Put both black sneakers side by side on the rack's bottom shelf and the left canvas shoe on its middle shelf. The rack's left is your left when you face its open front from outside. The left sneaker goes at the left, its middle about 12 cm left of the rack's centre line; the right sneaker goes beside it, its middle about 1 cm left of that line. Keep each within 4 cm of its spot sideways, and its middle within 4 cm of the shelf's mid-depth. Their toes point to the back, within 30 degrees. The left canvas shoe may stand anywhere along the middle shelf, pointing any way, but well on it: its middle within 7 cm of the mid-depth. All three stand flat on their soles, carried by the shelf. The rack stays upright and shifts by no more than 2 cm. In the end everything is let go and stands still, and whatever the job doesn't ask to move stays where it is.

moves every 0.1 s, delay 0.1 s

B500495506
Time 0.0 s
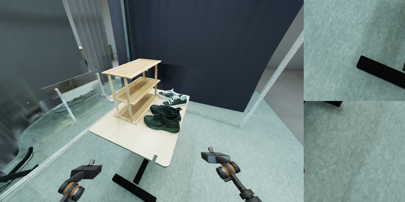C533 R609699361501574567600500498072e613647235 L398707342499575566600501500072e393649217 E500534

R505501499 L498501498 B500490510
R505502499 L497501498 B501485514
R503501500 L498500498 B501482516
R503501500 L499500498 B501480517
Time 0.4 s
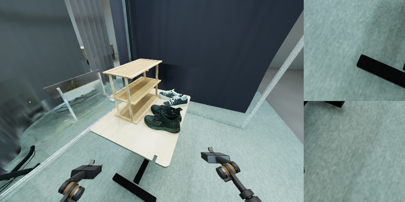C533 R608698362501574567600500499072e613647236 L399707341499575566600501500072e394649216 E500534

R503501500 L499501499 B501480517
R502501499 L499500499 B502480517
B502480517
B502480517
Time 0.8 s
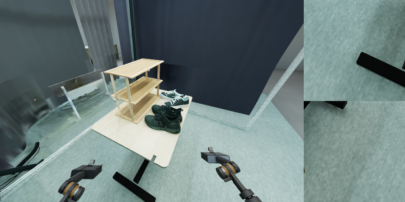C534 R605696361501574567600500499072e610644235 L396704341499575566600501500072e391646216 E500534

B502480517
B502480517
B502480518
B502480518
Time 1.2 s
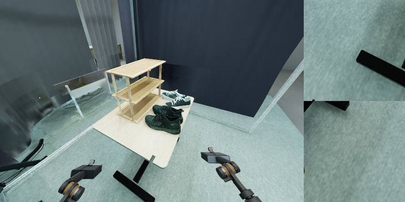C534 R606696359501574567600500499072e610645233 L396704339499575566600501500072e391646214 E500534

B502480518
B502480517
B502480517
B502480517
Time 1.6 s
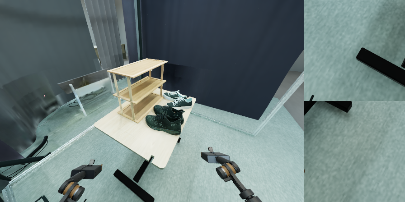C534 R605698362501574567600500498072e609647236 L395706344500575566600501499072e390648219 E500534

B502480517
B502480517
B502480517
B502480517
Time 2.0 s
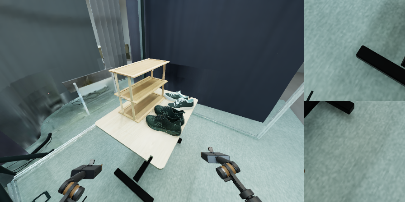C534 R605698363500574567600500500072e611647237 L395706341498575566600501501072e392648216 E500534

B502480518
B502480518
B502480518
B502480517
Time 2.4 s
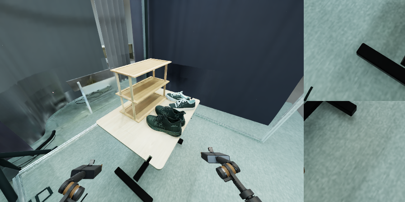C534 R607699362501574567600500498072e612648236 L397707342499575566600501500072e392649217 E500534

B502480517
B502480517
B502480517
B502480518
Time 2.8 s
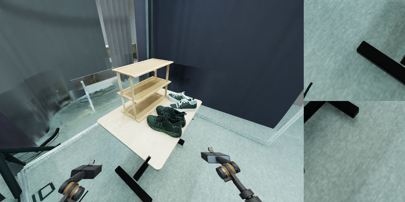C533 R607697363501574567600500499072e612646237 L397705343499575566600501500072e393647218 E500534

B502480517
B502480517
B502480517
B502480517
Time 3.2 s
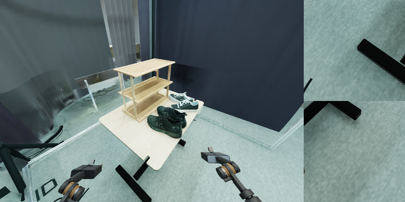C534 R604697360501574567600500498072e608646234 L395705342500575566600501499072e388647217 E500534

B502480517
B502480518
B502480518
B502480518
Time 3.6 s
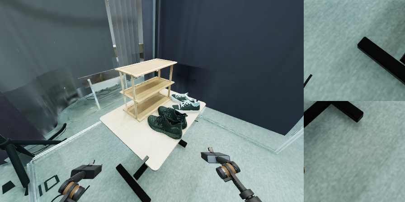C534 R606696363501574567600500499072e611645237 L397704343499575566600501500072e392647218 E500534

B502480517
B502480517
B502480517
B501480517
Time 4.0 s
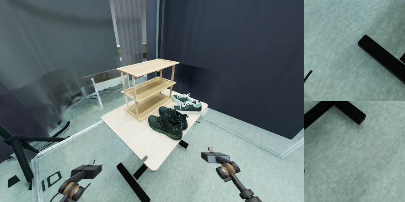C534 R604695360501574567600500498072e609644234 L394703340499575566600501500072e389645215 E500534

B501480517
B501480517
B502480517
B502480517
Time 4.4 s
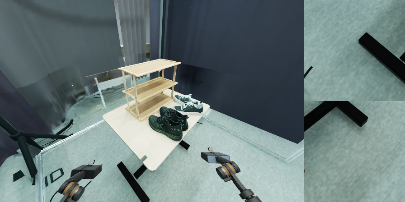C534 R607698362500574567600500499072e612647236 L397707342499575566600501500072e393649216 E500534

B502480518
B502480518
B502480518
B502480517
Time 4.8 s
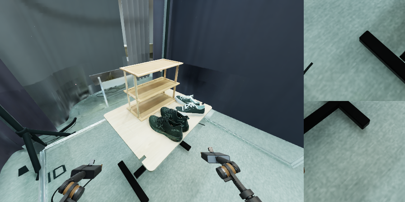C534 R607699362500574567600500499072e612648236 L397707341499575566600501501072e393649216 E500534

B501480517
B501480517
B501480517
B502480517
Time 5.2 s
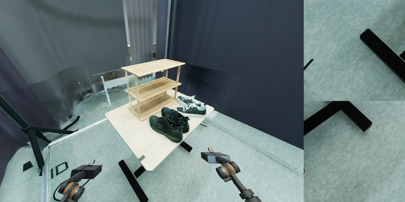C534 R607698361501574567600500499072e612647235 L398706341499575566600501500072e393648216 E500534

B502480517
B502480517
B501480518
B501479518
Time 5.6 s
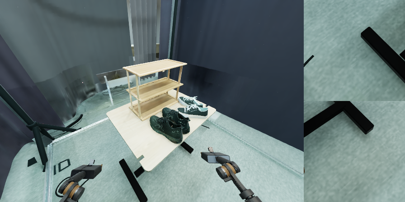C534 R606700360501574567600500499072e611649234 L396708340499575566600501500072e392650214 E500534

B501479518
B502479517
B502480517
B502480517
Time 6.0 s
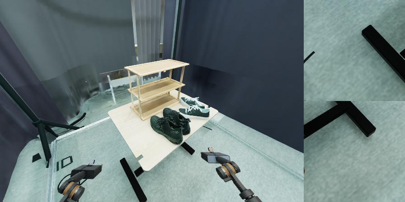C534 R608697362501574567600500498072e612646236 L398705344500575566600501499072e393647219 E500534

B501480517
B501480517
B501480517
B501480517
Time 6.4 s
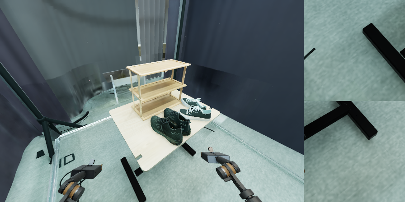C534 R608693363502574567600500498072e611642237 L398702346500575566600501499072e392644221 E500534

B502480517
B502480518
B502480518
B501480517
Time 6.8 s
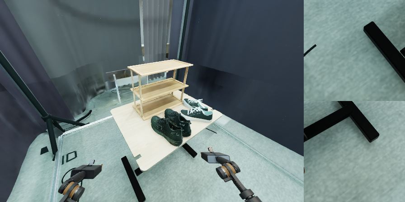C533 R610695366501574567600500499072e615644240 L401703345499575566600501500072e396645220 E500534

B501480517
B501479517
B501479517
B501479518
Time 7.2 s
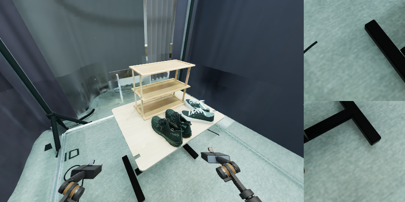C534 R607695360501574567600500498072e610644234 L397703343500575566600501499072e391645217 E500534

B501480518
B501480518
B501480517
B501480517
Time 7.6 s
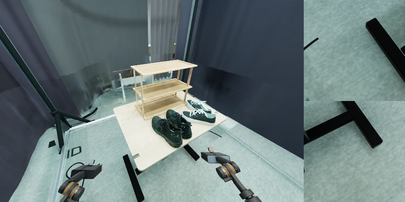C534 R605698363501574567600500498072e610647237 L396706344499575566600501499072e390648219 E500534

B502480517
B502480517
B502480517
B501480517
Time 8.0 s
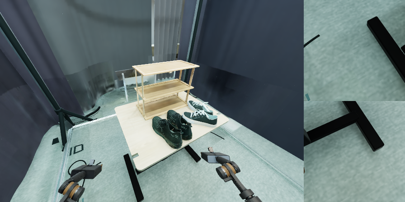C534 R607700359501574567600500498072e610649233 L397708341500575566600501499072e391650216 E500534

B501479518
B501479518
B501479518
B501479517
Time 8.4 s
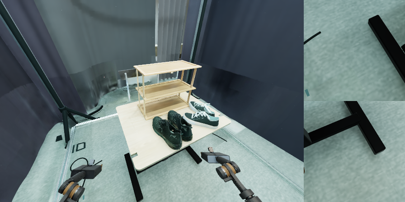C534 R607700364501574567600500499072e612649238 L397708343499575566600501500072e393651218 E500534

B501480517
B501480517
B501485512
B500490508
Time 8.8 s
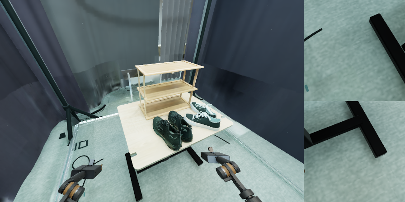C533 R600695363500574567600500499072e605644237 L390703342499575566600501500072e386645217 E500534

B500494504
hold
hold
hold
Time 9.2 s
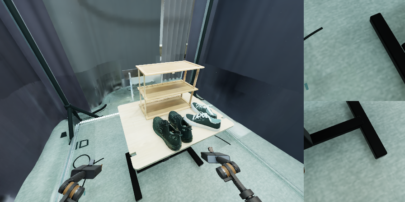C535 R607702360502574567600500497072e610651233 L397711344500575566600501498072e390653219 E500534

hold
R498489492501498500500
R495478484503496500500
R492466474505495500500e529495470
R490457467506493500500e539491465
R491451469506492499500
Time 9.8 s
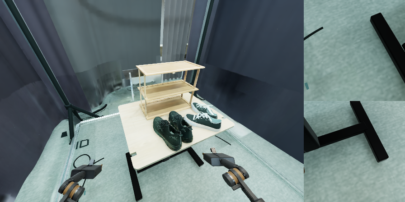C535 R604691352498570571600501503072e616650225 L397711344500575566600501498072e390653219 E500534

R490446474506493500500
R488442483506493501500e535487491
R488441490506494501500e540485503
R490439494507494500500
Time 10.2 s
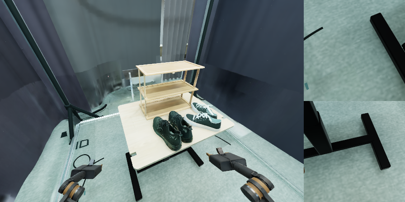C535 R599668343490564576599501513072e629646218 L397711344500575566600501498072e390653219 E500534

R488439495507494501500
R488438496507494501500e531485520
R488438497507495502500e535482526
R487439496507494501500
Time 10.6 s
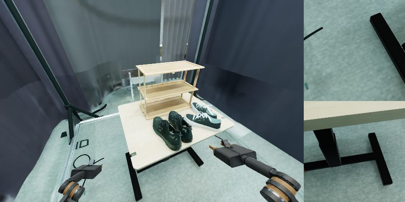C535 R594642340482556581598501521072e640641224 L397711344500575566600501498072e390653219 E500534

R483439495507494501500
R473445495507494501500
R464449496506493502500e498492549
R452461494505493502500e487495552
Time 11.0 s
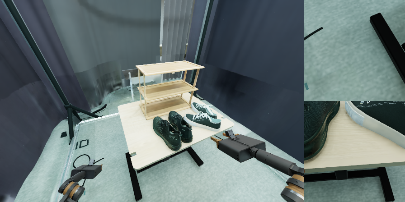C535 R585618338473548583595500530072e643638239 L397711344500575566600501498072e390653219 E500534

R446470494505493501500
R440483494503493501500
R436490494502494501500
R439494494501494501500
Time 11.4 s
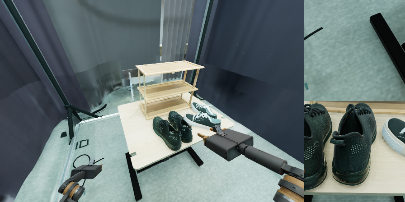C535 R562607335465543583592500539072e632638259 L397711344500575566600501498072e390653219 E500534

R442496494501495501500
R455497495501496501500
R466498495501496501500
R485499498
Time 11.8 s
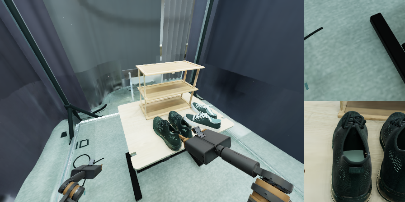C535 R540606333459542581589500545072e615639268 L397711344500575566600501498072e390653219 E500534

R497499500e493502500
R500500500e495502499
hold
hold
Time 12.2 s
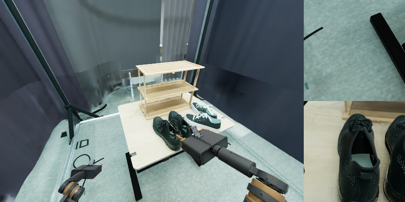C535 R538606333458541581589500546072e612639268 L397711344500575566600501498072e390653219 E500534

hold
R497511506499504500500
R494523511499508500500
R492533515500511500500
R490541518499512499500
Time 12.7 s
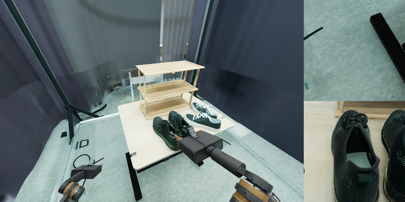C535 R537612337465541584593501538072e610641265 L397711344500575566600501498072e390653219 E500534

R490537519499509499500
R491528520500506500500
R494520519
R495515518
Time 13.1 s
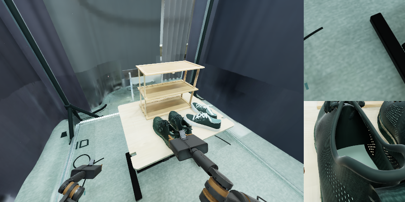C535 R533626345476542587596500527072e607644261 L397711344500575566600501498072e390653219 E500534

R496511517
R496510516e496500502
R498505509500500500460e496501500
R500501502499500500460
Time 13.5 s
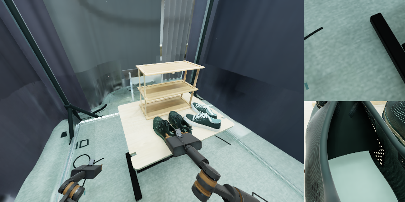C535 R530630352475542587596501527070e606643262 L397711344500575566600501498072e390653219 E500534

R500500500500500500460
R500500500500500499460
R500501500500500499460
R500487500
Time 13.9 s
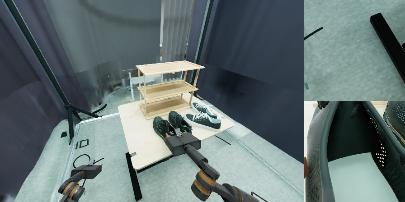C535 R530630352475542587596501527067e606643262 L397711344500575566600501498072e390653219 E500534

R500473500501500501490
R499468500503500501490
R499470500503500501460
R499483500501500501460
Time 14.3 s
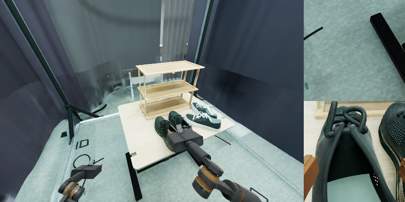C535 R531621352476541588596500526047e603642266 L397711344500575566600501498072e390653219 E500534

R499495500500500500460
R500500500500500500471
R500500500500500500482
R500500500500500500494
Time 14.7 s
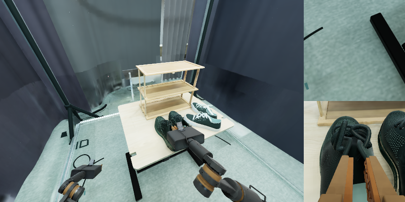C535 R530618352475540588596500527004e602641267 L397711344500575566600501498072e390653219 E500534

hold
hold
R502494492
R504488484
R506483477500499500514
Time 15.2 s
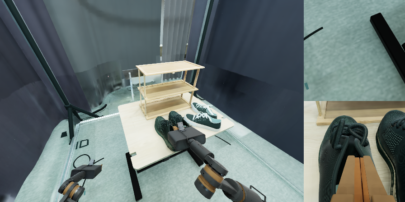C535 R532616350476540588597500526000e602641267 L397711344500575566600501498072e390653219 E500534

R508481474500498500509
R511483470499495500540
R515484465499492500539
R513487473500493500540
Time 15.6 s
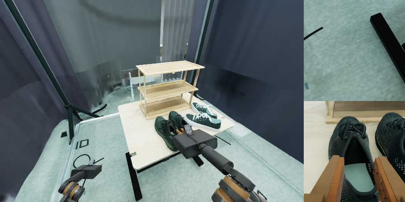C535 R536609338471541587595500532024e601641267 L397711344500575566600501498072e390653219 E500534

R511493481499495500540
R505497490499498500531
R501498498500500500519
R500500500500500500508
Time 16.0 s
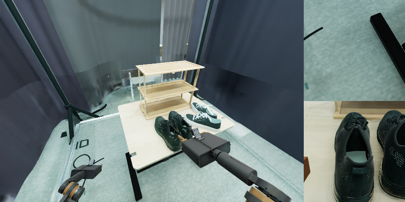C535 R539606331466542584593501537068e604642265 L397711344500575566600501498072e390653219 E500534

hold
hold
R496511507
R493523513
R493535518
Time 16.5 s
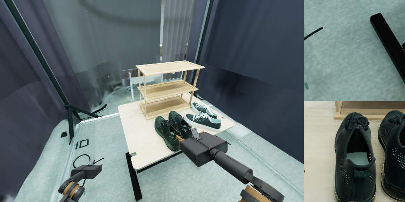C535 R538609333466541584593501537072e606642264 L397711344500575566600501498072e390653219 E500534

R492540521500499499500
R492536522
R493531523
R493521521
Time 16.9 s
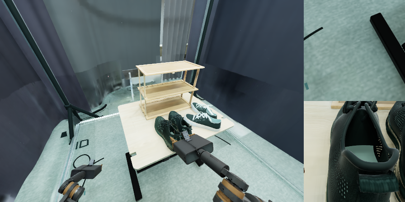C535 R533623342465541584592500538072e612644258 L397711344500575566600501498072e390653219 E500534

R494515518
R494512517e494501501
R494510516e494500502
R497506509500500500460
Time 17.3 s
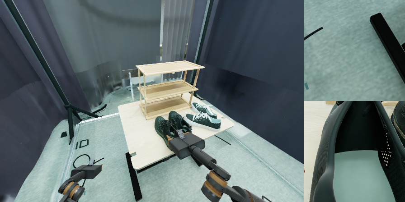C535 R531630350466542584593500538072e612644259 L397711344500575566600501498072e390653219 E500534

R500501502500500500460
R500500500500500501460
R500500500500500501460
R500500500499500500460
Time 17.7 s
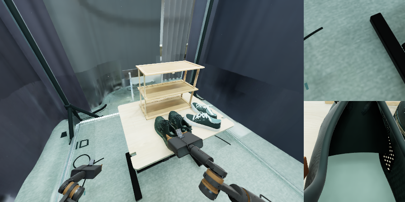C535 R530631351466542584592500538067e611644259 L397711344500575566600501498072e390653219 E500534

hold
hold
hold
hold
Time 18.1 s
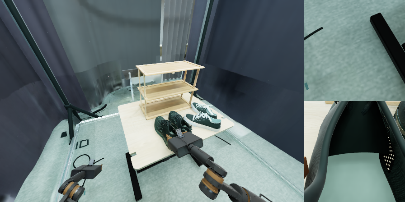C535 R530631351465542584592500538067e611643260 L397711344500575566600501498072e390653219 E500534

R500487500501501500490
R501473500
R500469500502500501490
R499470500503500501490
R499484500
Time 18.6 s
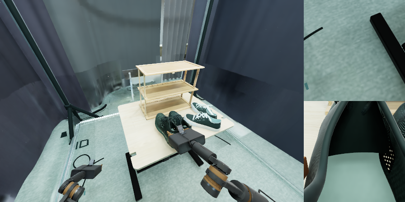C535 R531622351467541585593500537067e609642263 L397711344500575566600501498072e390653219 E500534

R499495501
hold
hold
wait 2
R495493512
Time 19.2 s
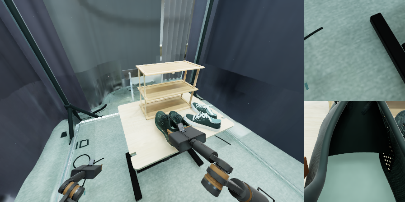C535 R531619351467540585593500537067e607641266 L397711344500575566600501498072e390653219 E500534

R491487525
R488486539
R485488548
R486495551
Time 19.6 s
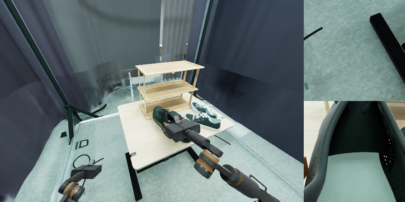C535 R526615364466540585593500537067e604636275 L397711344500575566600501498072e390653219 E500534

R489504551500499500490
R490506551
R491508552e482486516
R490509551e477486515
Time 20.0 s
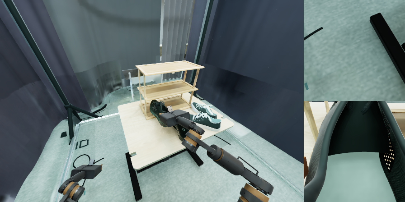C535 R521617386465540585593500538067e599629285 L397711344500575566600501498072e390653219 E500534

R487508551499499500490
R489504541
R492501530e479487510
R494499516e484495503
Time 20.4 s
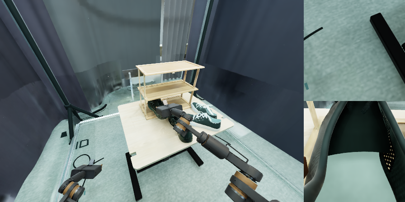C535 R517619405465541584592500539067e592622292 L397711344500575566600501498072e390653219 E500534

R498501503
hold
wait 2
R499508504
R497517509
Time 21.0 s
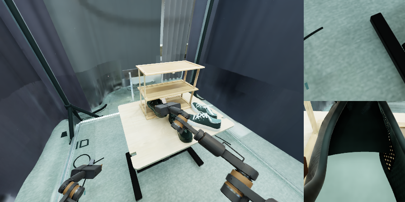C535 R515619408465540584592500539067e588621293 L397711344500575566600501498072e390653219 E500534

R496520511
R495520512e484500497
R495515511499501500490e483499498
R496510509
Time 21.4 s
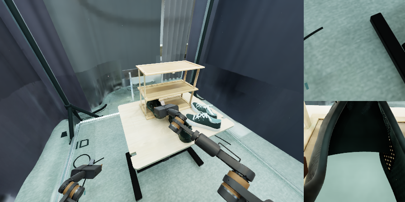C535 R514627412465541584592500538067e584621292 L397711344500575566600501498072e390653219 E500534

R498504505499500500514
R500501501499500500506
hold
hold
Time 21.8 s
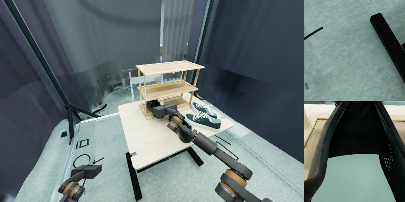C535 R513628414465541584592500538075e582620292 L397711344500575566600501498072e390653219 E500534

hold
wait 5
R504495488
R509489477
R515486468
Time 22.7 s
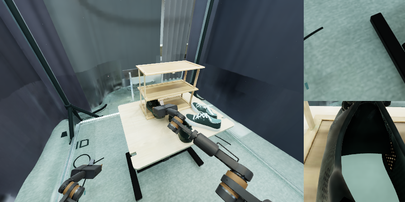C535 R513626411465541584592501539073e583622291 L397711344500575566600501498072e390653219 E500534

R519484462
R525485457500501500500
R529487455
R532488453500502500500
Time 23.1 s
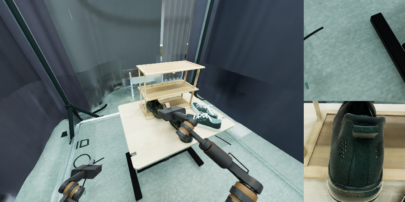C535 R522619394465541584593500538073e592630284 L397711344500575566600501498072e390653219 E500534

R534488452
R534488451500502500500
R535488451
R534488451500502500500e529509481
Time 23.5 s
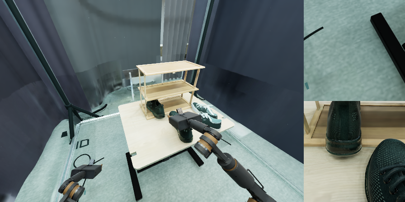C535 R537614372468541585594500535073e601638273 L397711344500575566600501498072e390653219 E500534

R535488451500503500500e530506483
R534489452
R531489455500502500500
R524492465
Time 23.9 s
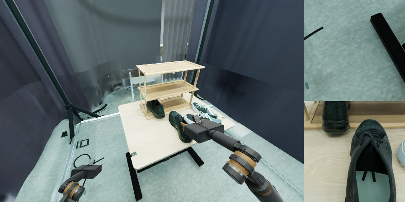C535 R552608352471542586595500532073e611641266 L397711344500575566600501498072e390653219 E500534

R515494477
R508497488e511498499
R502500497e508497502
hold
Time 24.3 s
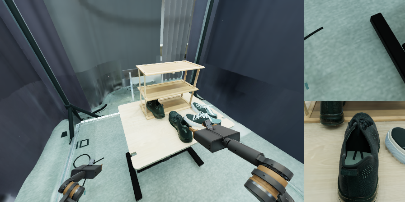C535 R558606343472542587595500531073e615642262 L397711344500575566600501498072e390653219 E500534

hold
hold
R498510506
R497521513500501500500
R496532518
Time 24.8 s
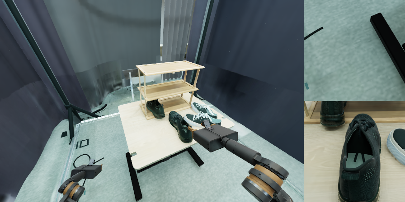C535 R557609345472541587595501531073e616642260 L397711344500575566600501498072e390653219 E500534

R494537521499501500500
R495533521
R495525521
R495518519
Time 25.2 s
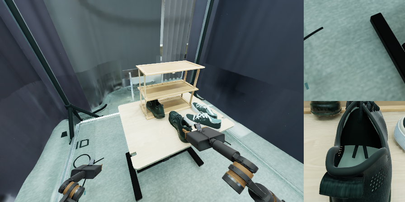C535 R554622354473542587595501530073e618644255 L397711344500575566600501498072e390653219 E500534

R495514517
R496511517
R496509516
R498505508500501500460
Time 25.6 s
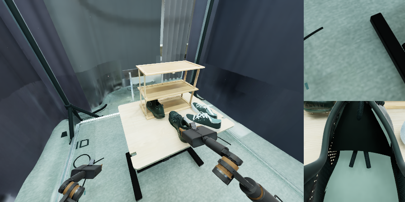C535 R552628361473542587596500530073e617644256 L397711344500575566600501498072e390653219 E500534

R500501502500501500460
R500501500500500500460
R500500500500500500460
R500500500500500500460
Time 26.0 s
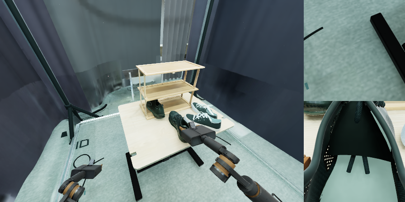C535 R552628363474541587596500529061e617644257 L397711344500575566600501498072e390653219 E500534

R500500500500500500460
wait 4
R500492500
R499484500
R499476501501500500490
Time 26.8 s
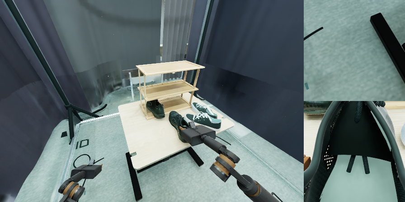C535 R552627363474543587596500528061e616643258 L397711344500575566600501498072e390653219 E500534

R499471501502499500490
R499474501
R499481501502500500490
R499489500
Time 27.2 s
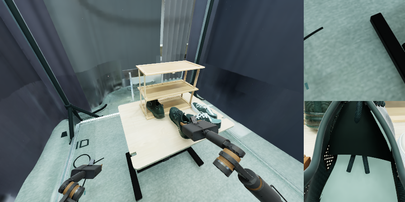C535 R552618363474542587596500529061e615641264 L397711344500575566600501498072e390653219 E500534

R499497500
hold
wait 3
R499500513500498500490
R498500526500497501490
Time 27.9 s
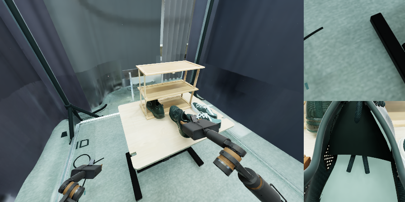C535 R551616364473541587595500530061e614640266 L397711344500575566600501498072e390653219 E500534

R498498539500497501490
R497500547500496500490
R497499550501496500490
R496499550500497500490
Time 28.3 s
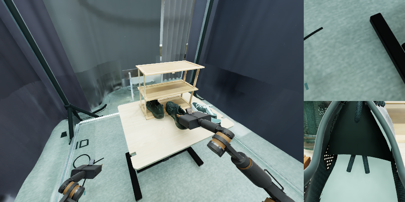C535 R549616381467540585593501536061e615634275 L397711344500575566600501498072e390653219 E500534

R491498549500498500490e499475532
R489500547500498499490e495474530
R487500546
R485500545
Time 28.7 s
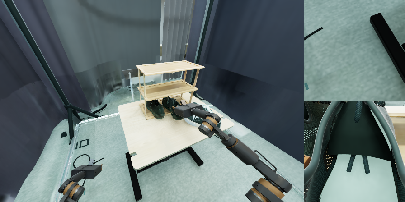C535 R545616402464540584592501539062e614625287 L397711344500575566600501498072e390653219 E500534

R486499535
R490500526
R495500513
R499500503
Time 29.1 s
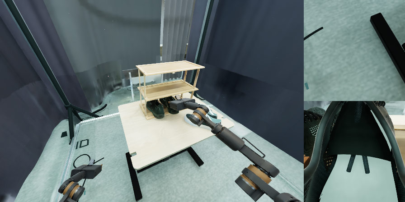C535 R540616415464540584592500539062e606618295 L397711344500575566600501498072e390653219 E500534

hold
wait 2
R498510504
R496520508
R495525510498501500490
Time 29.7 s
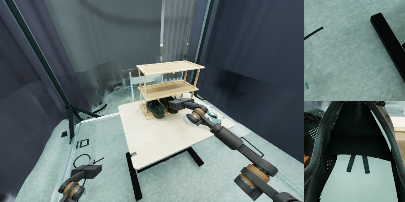C535 R540618417464540585592500539062e605618295 L397711344500575566600501498072e390653219 E500534

R495524512
R495517512
R496511510
R497504505499500499514
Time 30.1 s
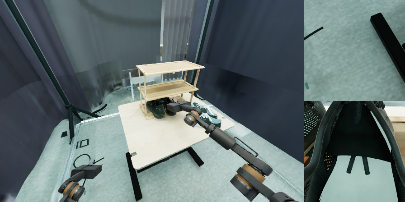C535 R537626422465541584592501538062e601617296 L397711344500575566600501498072e390653219 E500534

R499502501499500499512e502496503
R500501500500500500509
hold
hold
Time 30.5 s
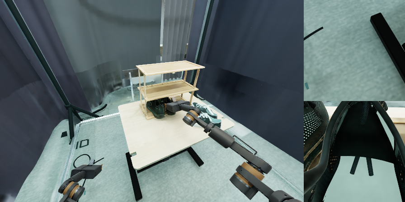C535 R536626422465541584592500539073e601616297 L397711344500575566600501498072e390653219 E500534

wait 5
R505494488
R510488476
R518486468501499501500
R523484463502498501500
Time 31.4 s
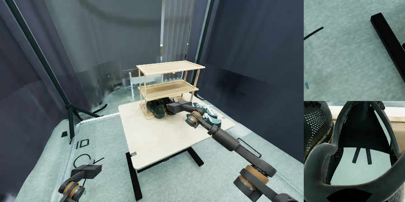C535 R539623416464541584592500539073e607619293 L397711344500575566600501498072e390653219 E500534

R540490465505497502500
R548493469508495504500
R559500472508494503500
R559501473508493503500e576491459
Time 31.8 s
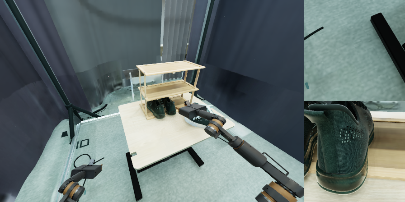C535 R556618401457532585589501545073e627625281 L397710344500575566600501498072e390653219 E500534

R562500473507492504500e585471461
R563502472505490502500
R565499474504489500500
R560502474503487499500
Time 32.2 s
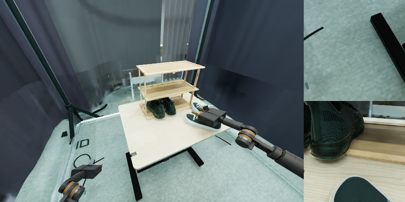C535 R579618389442520579581502559073e658613265 L397710345500575566600501498072e390653219 E500534

R568499475502487499500
R567505469499483498500e523468474
R569507463498480497500e516484476
R567509466496481497500e508492487
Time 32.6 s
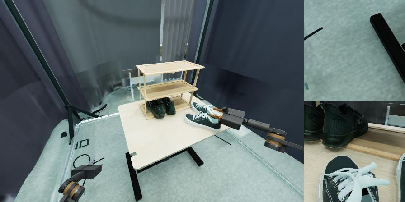C535 R602614378426515566567501575073e676588259 L397710344500575566600501498072e390653219 E500534

R550504480499488498500
R532500489500493499500
R515500495500497499500
R504501501
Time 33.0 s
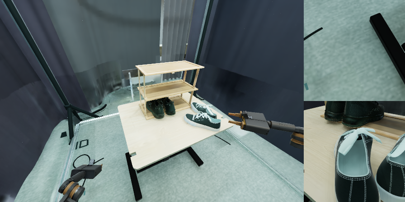C535 R621616369417519552553501585073e678586256 L397710344500575566600501498072e390653219 E500534

hold
hold
hold
R494511501
R489522501
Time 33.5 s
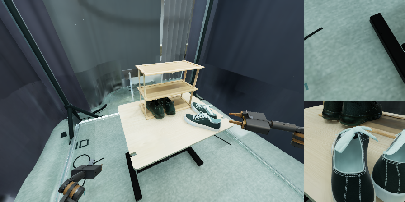C535 R621617370417519552553500585073e677586256 L397710344500575566600501498072e390653219 E500534

R484528502500501501500
R481531504e489528503
R480525506e487528505
R482514508
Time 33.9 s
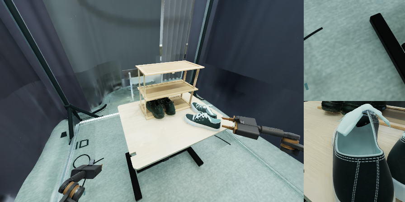C535 R614628371417519552553500585073e675593258 L397710344500575566600501498072e390653219 E500534

R484510500
R487504492
R490502488
R492501487e503506486
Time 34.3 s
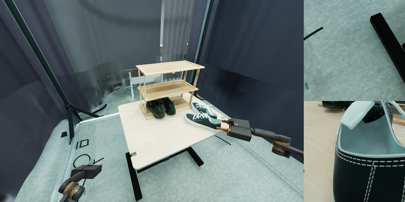C535 R608632370417518553554501584073e673598258 L397710344500575566600501498072e390653219 E500534

R493502498e497510496
R493504509
R489503512
R485503512
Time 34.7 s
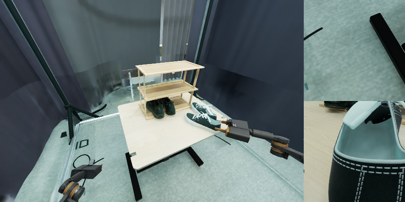C535 R605632370417518553554501584073e672600257 L397710344500575566600501498072e390653219 E500534

R484503511
R485502510
R491501506500500500460e493508505
R497500501500500500460e496507500
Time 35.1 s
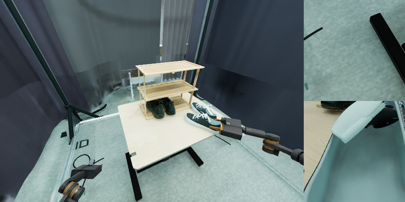C535 R599634375417518553554500584068e669602261 L397710344500575566600501498072e390653219 E500534

R500501500500500500460
R500501500500500500460
R500500500500500500460
R500500500500500500460
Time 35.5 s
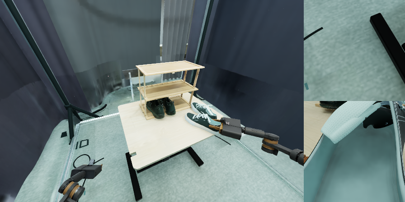C535 R599634375417518553554500584061e668603261 L397710344500575566600501498072e390653219 E500534

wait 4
R500489500
R500479500501500501490
R500476500
R501478501501500502490
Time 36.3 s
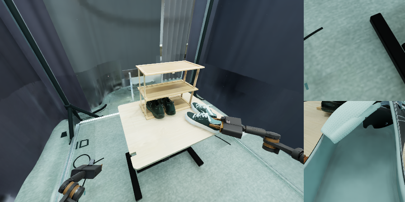C535 R599629375417518553554500584061e669602261 L397710344500575566600501498072e390653219 E500534

R501487501e500502498
R501496500
hold
hold
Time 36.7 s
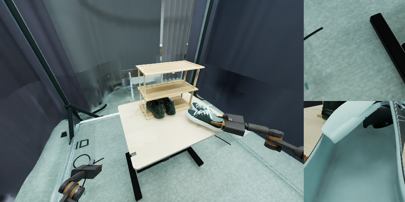C535 R600625375417517553554500584061e670601260 L397710344500575566600501498072e390653219 E500534

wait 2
R496488500500503500490
R491476499500506500490
R485462497500509500490
R481451496500512499490
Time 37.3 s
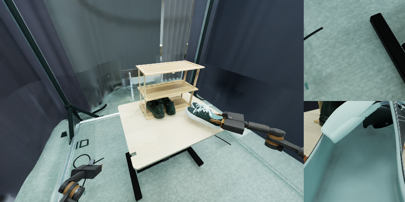C535 R596618375421517559560501580061e672599258 L397710344500575566600501498072e390653219 E500534

R480444496501513499490
R478444495501512500490e510472500
R478444498501512500490e505475508
R481446503503511501490
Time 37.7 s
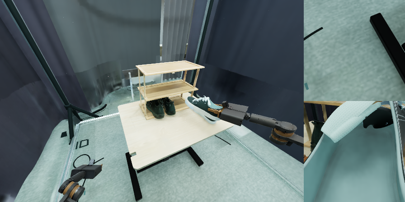C535 R588596374433518572574502568061e677590256 L397711344500575566600501498072e390653219 E500534

R484463502501509499490
R478461515501512499490e475524537
R475458531500517499490e455538557
R476461551501520500490e440543568
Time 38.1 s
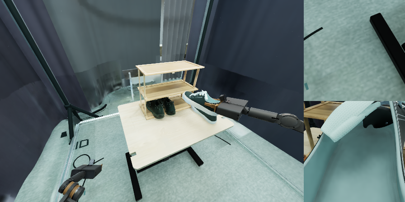C535 R579587373437520575576500565061e672591263 L397711344500575566600501498072e390653219 E500534

R478464565502521504490e427543571
R476473568502518505490e422538565
R469488553501509503490e429527548
R469498542500504501490
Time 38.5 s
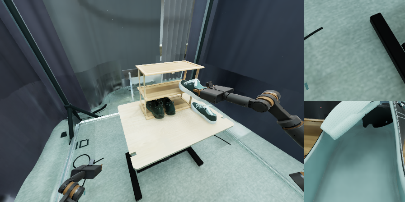C535 R569577395454518587588498547062e648604286 L396711344500575566600501498072e390653219 E500534

R471499540500504501490
R473500540500504501490e427517523
R472501539499503501490
R476501531499502502490
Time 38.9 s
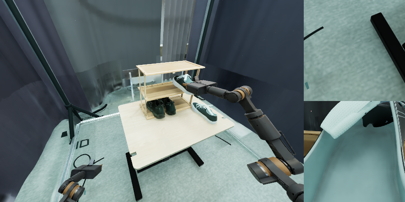C535 R559576414461517590592497540062e621611297 L397711344500575566600501498072e390653219 E500534

R478501520502502504490
R487501509502501503490
R496501502e489501499
Re492501499
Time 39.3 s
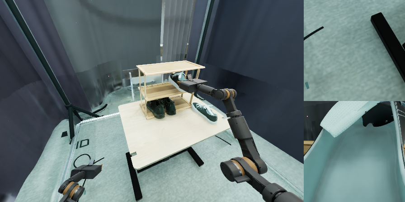C535 R553577421463515592593499538062e596616299 L396711344500575566600501498072e390653219 E500534

hold
hold
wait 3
R497510503499500500490
R494518506498500500490
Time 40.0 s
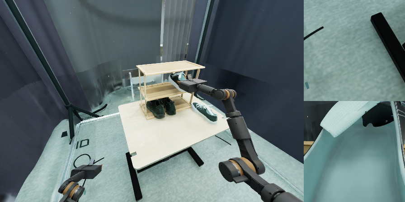C535 R553577421463514592593499538062e595616299 L396711344500575566600501498072e390653219 E500534

R491522508498500499490e510498501
R491521509498500499490e514496502
R495518509
R495511507498500499490
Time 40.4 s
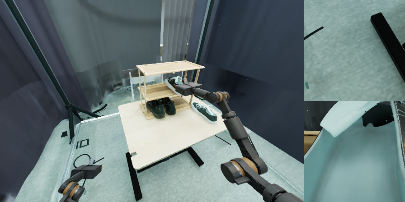C535 R549586425463517591593500538062e597616299 L396711344500575566600501498072e390653219 E500534

R497505504499500499514
R498500501500499500511
R500500500500499500508
hold
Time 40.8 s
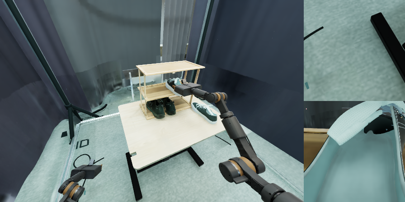C535 R548587426463518591592499538073e595615299 L396711344500575566600501498072e390653219 E500534

hold
hold
hold
hold
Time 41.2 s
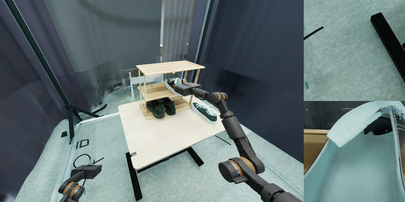C535 R548586426462518591592499538073e594615299 L396711344500575566600501498072e390653219 E500534

hold
hold
R504497490
R508495480
R513493471
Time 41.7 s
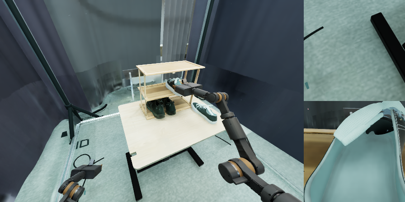C535 R549585423462518591592499539073e595617298 L396711344500575566600501498072e390653219 E500534

R518492466e528513488
R523492464e536513487
R529496462
R530498464
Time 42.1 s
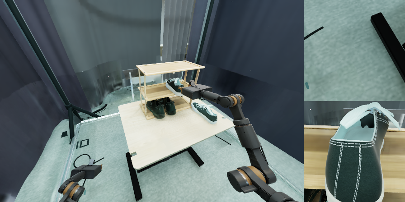C535 R557582408462518591592499539073e605623292 L396711344500575566600501498072e390653219 E500534

R530498466
R525500475e528507486
R518500482e525503490
R510501491
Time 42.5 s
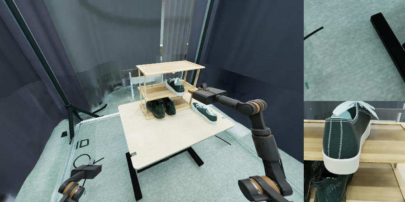C535 R568581395462517591592500539073e614627286 L397711344500575566600501498072e390653219 E500534

R503500499
hold
hold
hold
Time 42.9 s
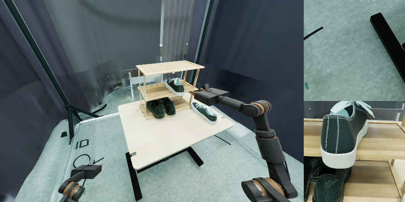C535 R569581394462517591592499539073e617628285 L396711344500575566600501498072e390653219 E500534

hold
hold
hold
hold
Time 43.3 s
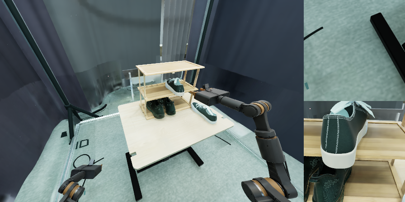C535 R569581394462517591592499539073e617628285 L396711344500575566600501498072e390653219 E500534

hold
hold
hold
hold
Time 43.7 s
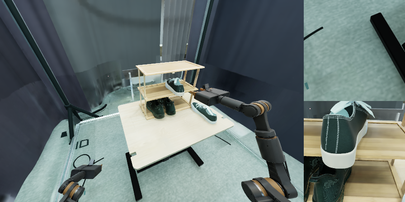C535 R569581394462517591592499539073e617628285 L396711344500575566600501498072e390653219 E500534

hold
hold
hold
hold
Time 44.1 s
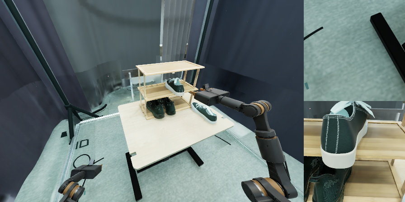C535 R569581394462517591592499539073e617628285 L396711344500575566600501498072e390653219 E500534

done
